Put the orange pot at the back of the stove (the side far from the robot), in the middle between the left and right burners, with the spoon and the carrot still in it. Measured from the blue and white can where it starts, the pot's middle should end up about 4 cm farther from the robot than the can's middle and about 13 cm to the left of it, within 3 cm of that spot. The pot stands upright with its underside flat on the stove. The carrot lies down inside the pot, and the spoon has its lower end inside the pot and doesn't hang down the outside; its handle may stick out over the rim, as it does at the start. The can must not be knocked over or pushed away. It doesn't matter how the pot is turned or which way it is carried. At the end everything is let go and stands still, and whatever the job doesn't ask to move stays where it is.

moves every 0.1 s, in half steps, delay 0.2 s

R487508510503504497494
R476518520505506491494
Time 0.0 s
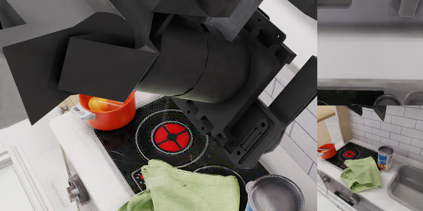C551 R523591319565564542554500416074

R441544536506504493490
R414570544505500498494
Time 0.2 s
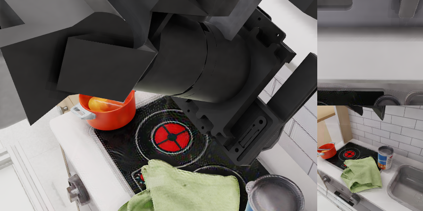C551 R522591320567561542554500416066

R396586552503498503486
R391592554505498502494
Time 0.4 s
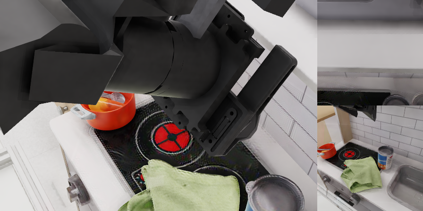C551 R514595324566560545557500418056

R385592561506494504486
R381594561504490505500
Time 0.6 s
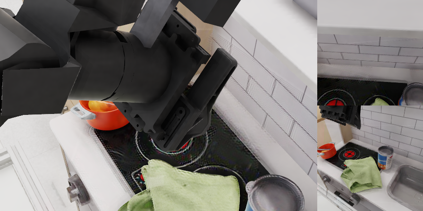C551 R504602330563560549561501421044

R390588553500486504488
R397584545498484505500
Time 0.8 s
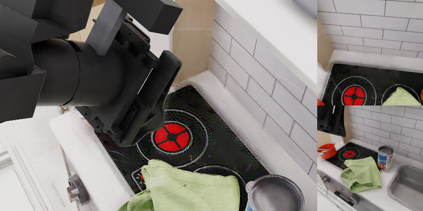C551 R492610335558561553566502425036

R417580525489482505492
R427580509482478504500
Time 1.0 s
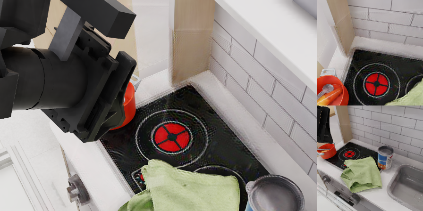C551 R482615340553562558572502431030

R456560496484486503500
R481540491487494501500
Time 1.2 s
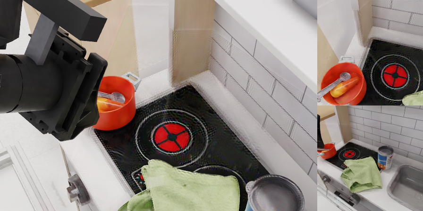C551 R476620342548564559577501436027

R496526491492502502500
R498524490494502501500
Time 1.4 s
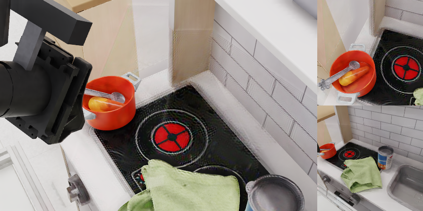C551 R473622342546566560579500439029

R499522489494502501500
R499522489494502501500
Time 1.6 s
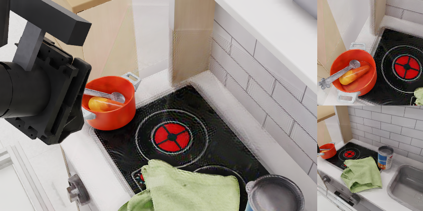C551 R473623342546566559579500438029

R498520490494502501500
R498516492
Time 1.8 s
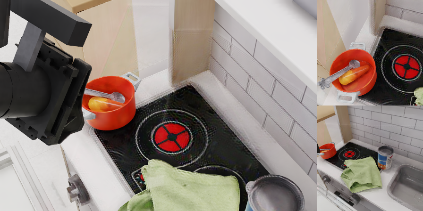C551 R473623342546566559579500438029

R498510496
R499504498
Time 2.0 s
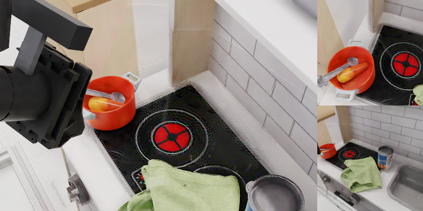C551 R473625342547567558578499438029

hold
hold
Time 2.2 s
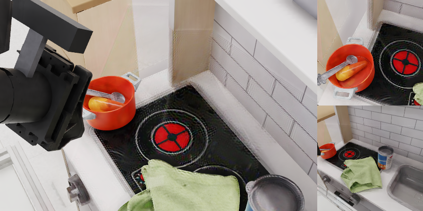C551 R473625341547567557578499438029

hold
R524476548516494486500
R551448598533490472500
R577446625539490465500
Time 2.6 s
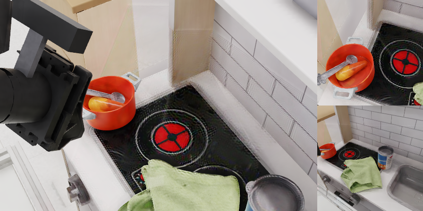C551 R473625342547567558578499438029

R593446631537494461500
R591464617532498468500
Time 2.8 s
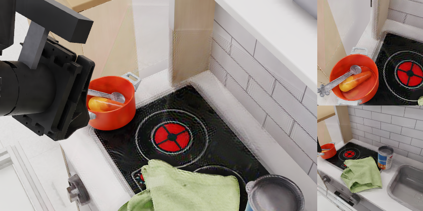C551 R477624350549560563580497440029

R581476606526498475500
R562494584520500486500
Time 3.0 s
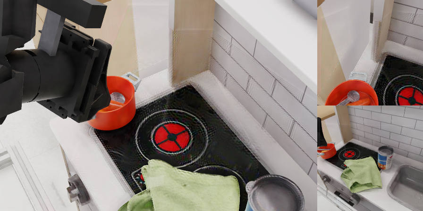C551 R484626357553554565580494440029

R547514564515502495500
R527526536508502498500
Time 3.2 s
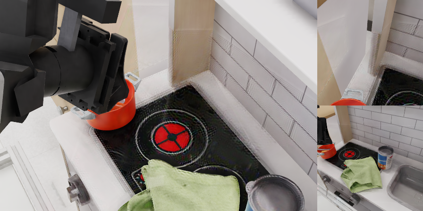C551 R489629363556551565579492439029

R514536516503500501500
R505532498498500501500
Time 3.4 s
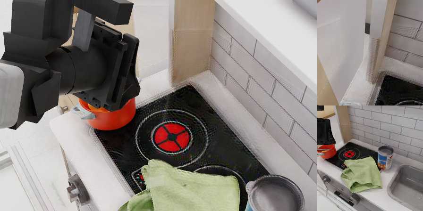C551 R491633365557552564578492438029

R502538486493500503500
R503526488493500503500
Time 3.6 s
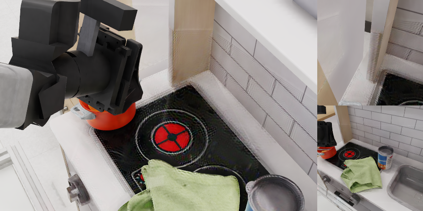C551 R491636365557552564578492438029

R505512496
R506502499
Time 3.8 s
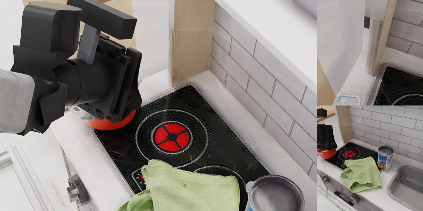C551 R490639364556554563578490438029

R506500499
R506500499
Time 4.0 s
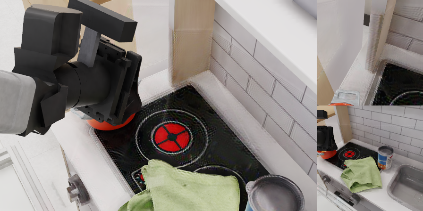C551 R491639364556554562578490438029

R506500499
R504500500
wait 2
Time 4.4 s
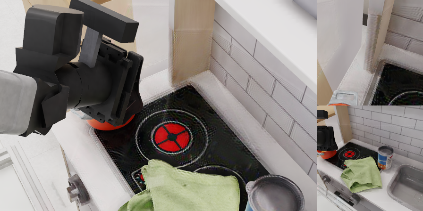C551 R491639363556554562578491438029

hold
hold
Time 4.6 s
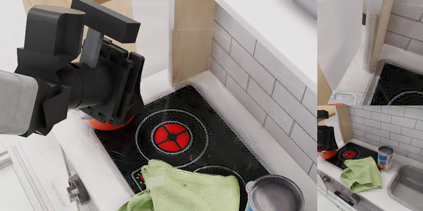C551 R491639363556555562578491438029

hold
R501500502500500500470
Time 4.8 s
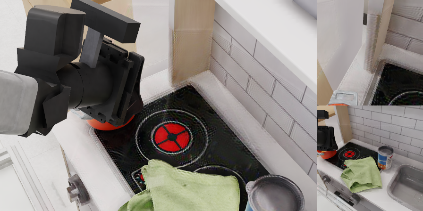C551 R491639363556555563578491438029

R501498502500500500470
R500498500500500500484
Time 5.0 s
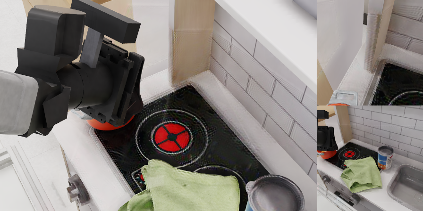C551 R491640363556555562578491438016

R501498502500500500494
R501498502500500500494
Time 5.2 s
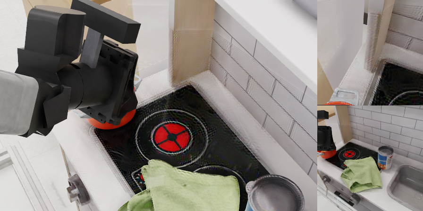C551 R491640363556555563578491438006

R501498502500500500494
R504480498503508501494
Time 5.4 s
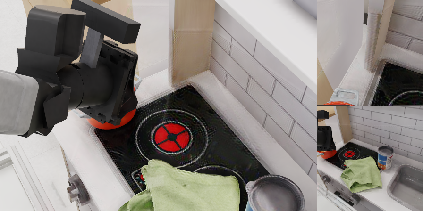C551 R491640363555555563578491438006

R507464497505516502494
R528454485510528502494
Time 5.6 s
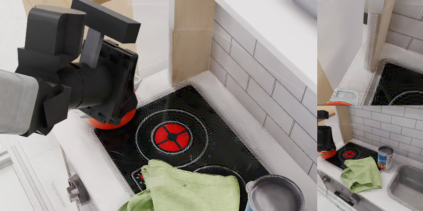C551 R491640363555555562578491438006

R550446475514536502494
R577454461518546501494
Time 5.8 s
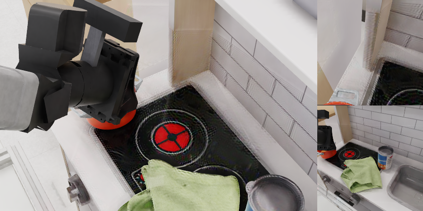C551 R492639363557557559576491435006

R594468450519552502494
R600480445517554503494
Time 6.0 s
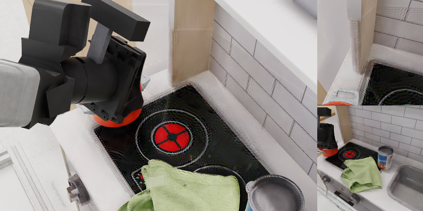C551 R497636360562556555569494428006

R600484445517552503494
R598484451518550501494
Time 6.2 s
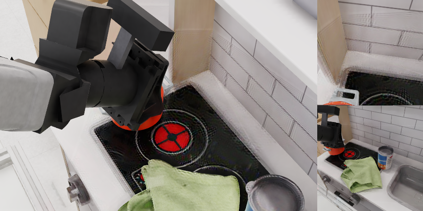C551 R505636355568556547558497419006

R596488454518548501494
R585494461513542500494
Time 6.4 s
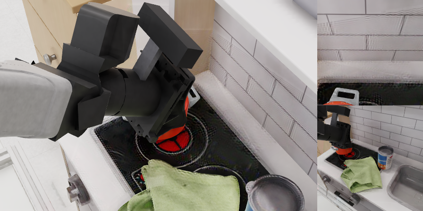C551 R514635349574555539547500412006

R579494466513538500494
R565496475510526498494
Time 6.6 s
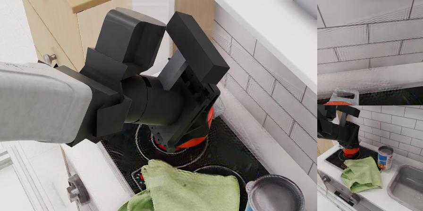C551 R521636345577555531536502407006

R557502476507516497494
R539512484505510496494
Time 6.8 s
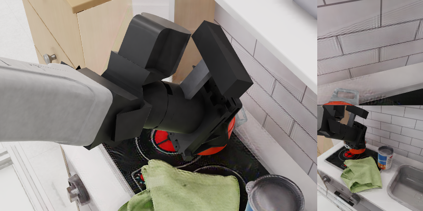C551 R526636342579556526528504404006

R526516499506506495494
R514510511508500494494
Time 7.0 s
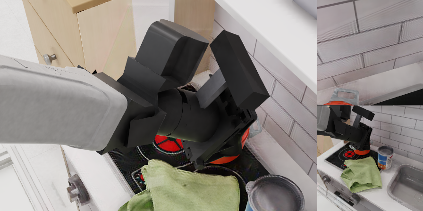C551 R530639338580557521524503403006

R508506514510500493494
R504504509506500495494
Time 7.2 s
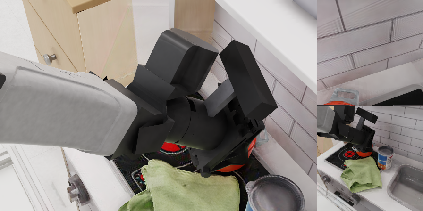C551 R531640339580556521523504403006

R502502505506500495494
hold
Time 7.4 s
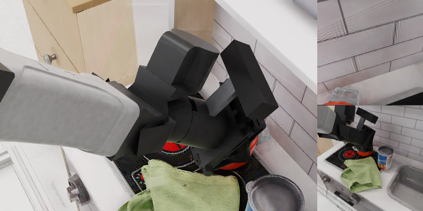C551 R532640340580555522523505403006

hold
hold
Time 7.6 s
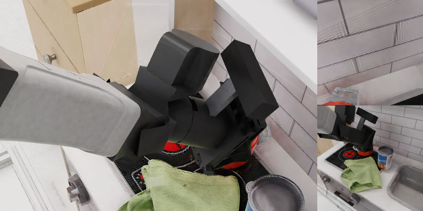C551 R532640340581555522523505403006

hold
hold
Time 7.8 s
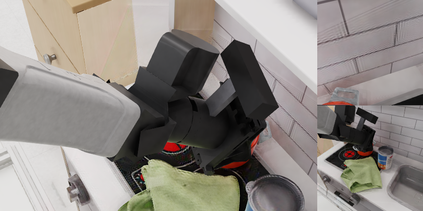C551 R532640340581554522523505403006

hold
hold
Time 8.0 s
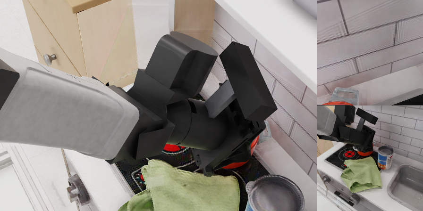C551 R532640340581554523523506403006

hold
hold
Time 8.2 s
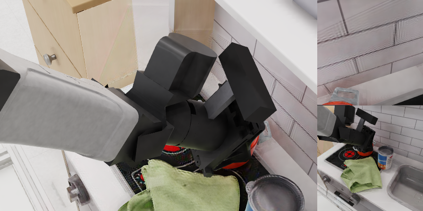C551 R532640340581553523524506403006

R498500501500500500518
R498500501500500500518
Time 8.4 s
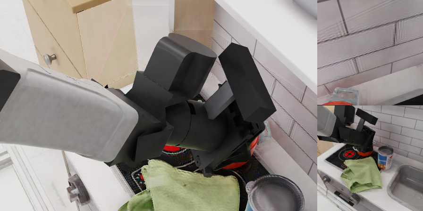C551 R532640340581553523524506403006

R498500501500500500517
hold
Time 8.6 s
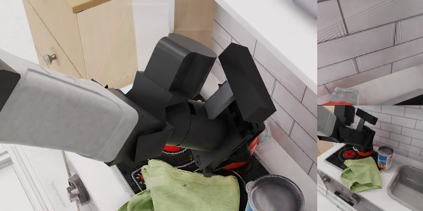C551 R532640340582553523524507403026

R498502496
R498502496
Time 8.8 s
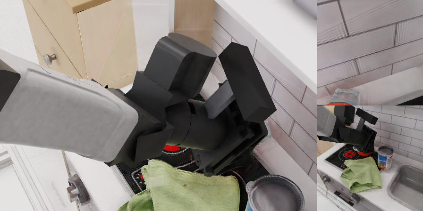C551 R532640340582553523524507403024

R498502496
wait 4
R501486497497496497500
R504470498497494493500
R505454498494490487500
R505438498494488483500
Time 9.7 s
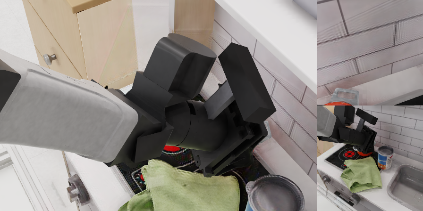C551 R532640340582553523524506403024

R490440498493490485500
R474452496492494488500
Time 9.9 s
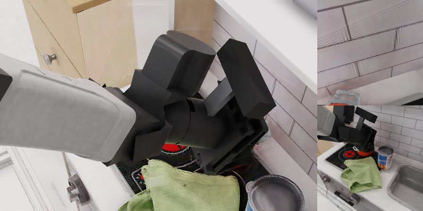C551 R532636340583550525526504404024

R445468490493500494500
R419480486490504498500
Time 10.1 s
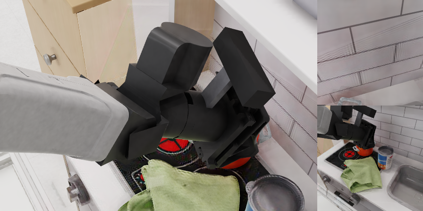C551 R532631340584547526528504404024

R402482474491508500500
R397482463494512496500
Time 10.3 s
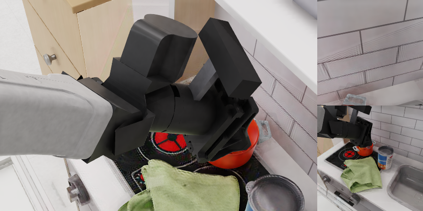C551 R526630340584546527530502405024

R413484454496516495500
R431488450495516494500
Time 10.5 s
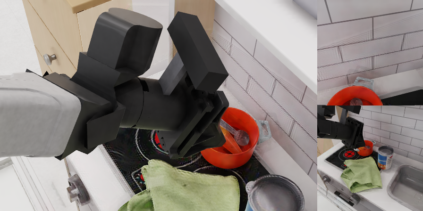C551 R517628340584546527530501405024

R466494459494516496500
R488498468495512498500
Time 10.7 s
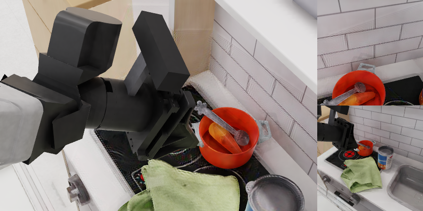C551 R510627338586545526529501404024

R500498480497510497500
R500496487497506499500
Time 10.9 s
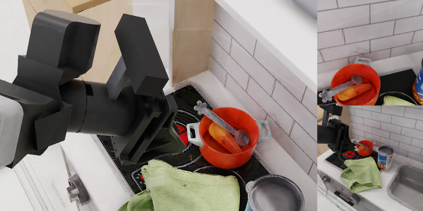C551 R508627335586545523526499403024

R500496491
R499496494
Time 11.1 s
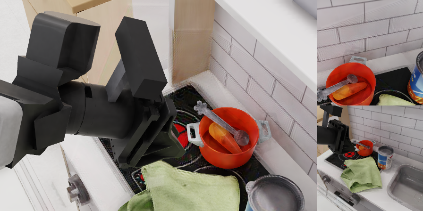C551 R508627334587545521524499403024

R501494497
R500492500
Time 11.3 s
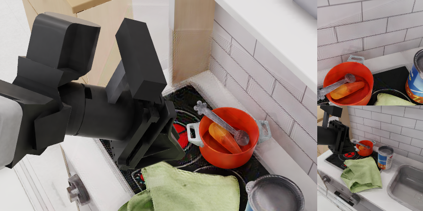C551 R508627334587545520524498403024

R501492502
R499494503
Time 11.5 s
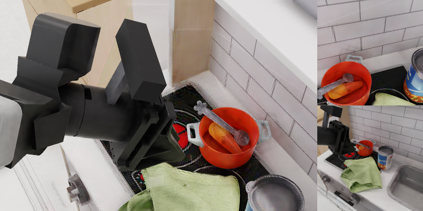C551 R508627333587545519523497403024

R500496504
R500496504
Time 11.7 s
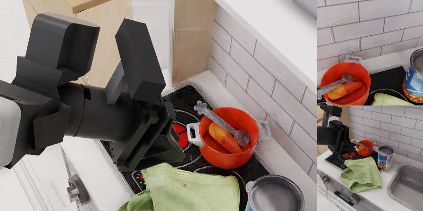C551 R508627333587545519523498403024

R502496504
R502496504
R502498504
R502496504
R502498504
R502498504
R502496504
R502498504
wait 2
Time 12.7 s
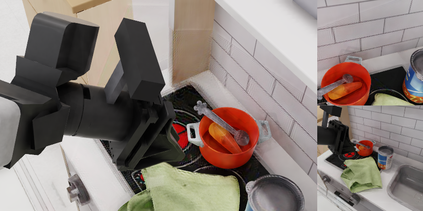C551 R508626333587545520523498403024

hold
hold
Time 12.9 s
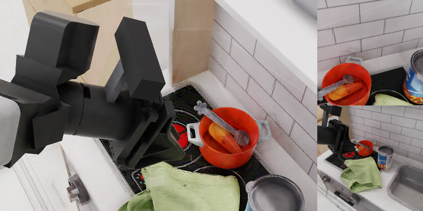C551 R508626333587545520523498403024

hold
hold
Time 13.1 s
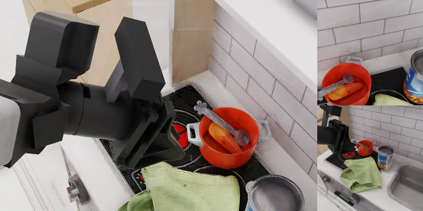C551 R508626333587545520523498403024

hold
hold
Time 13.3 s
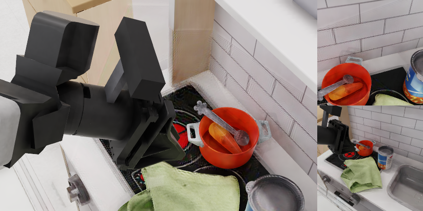C551 R508626333587545520523498403024

hold
hold
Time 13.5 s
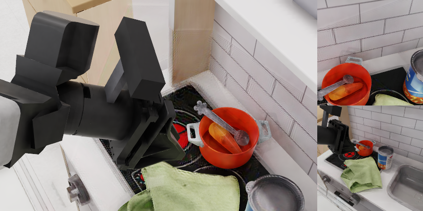C551 R508626333587545520523498403024

done
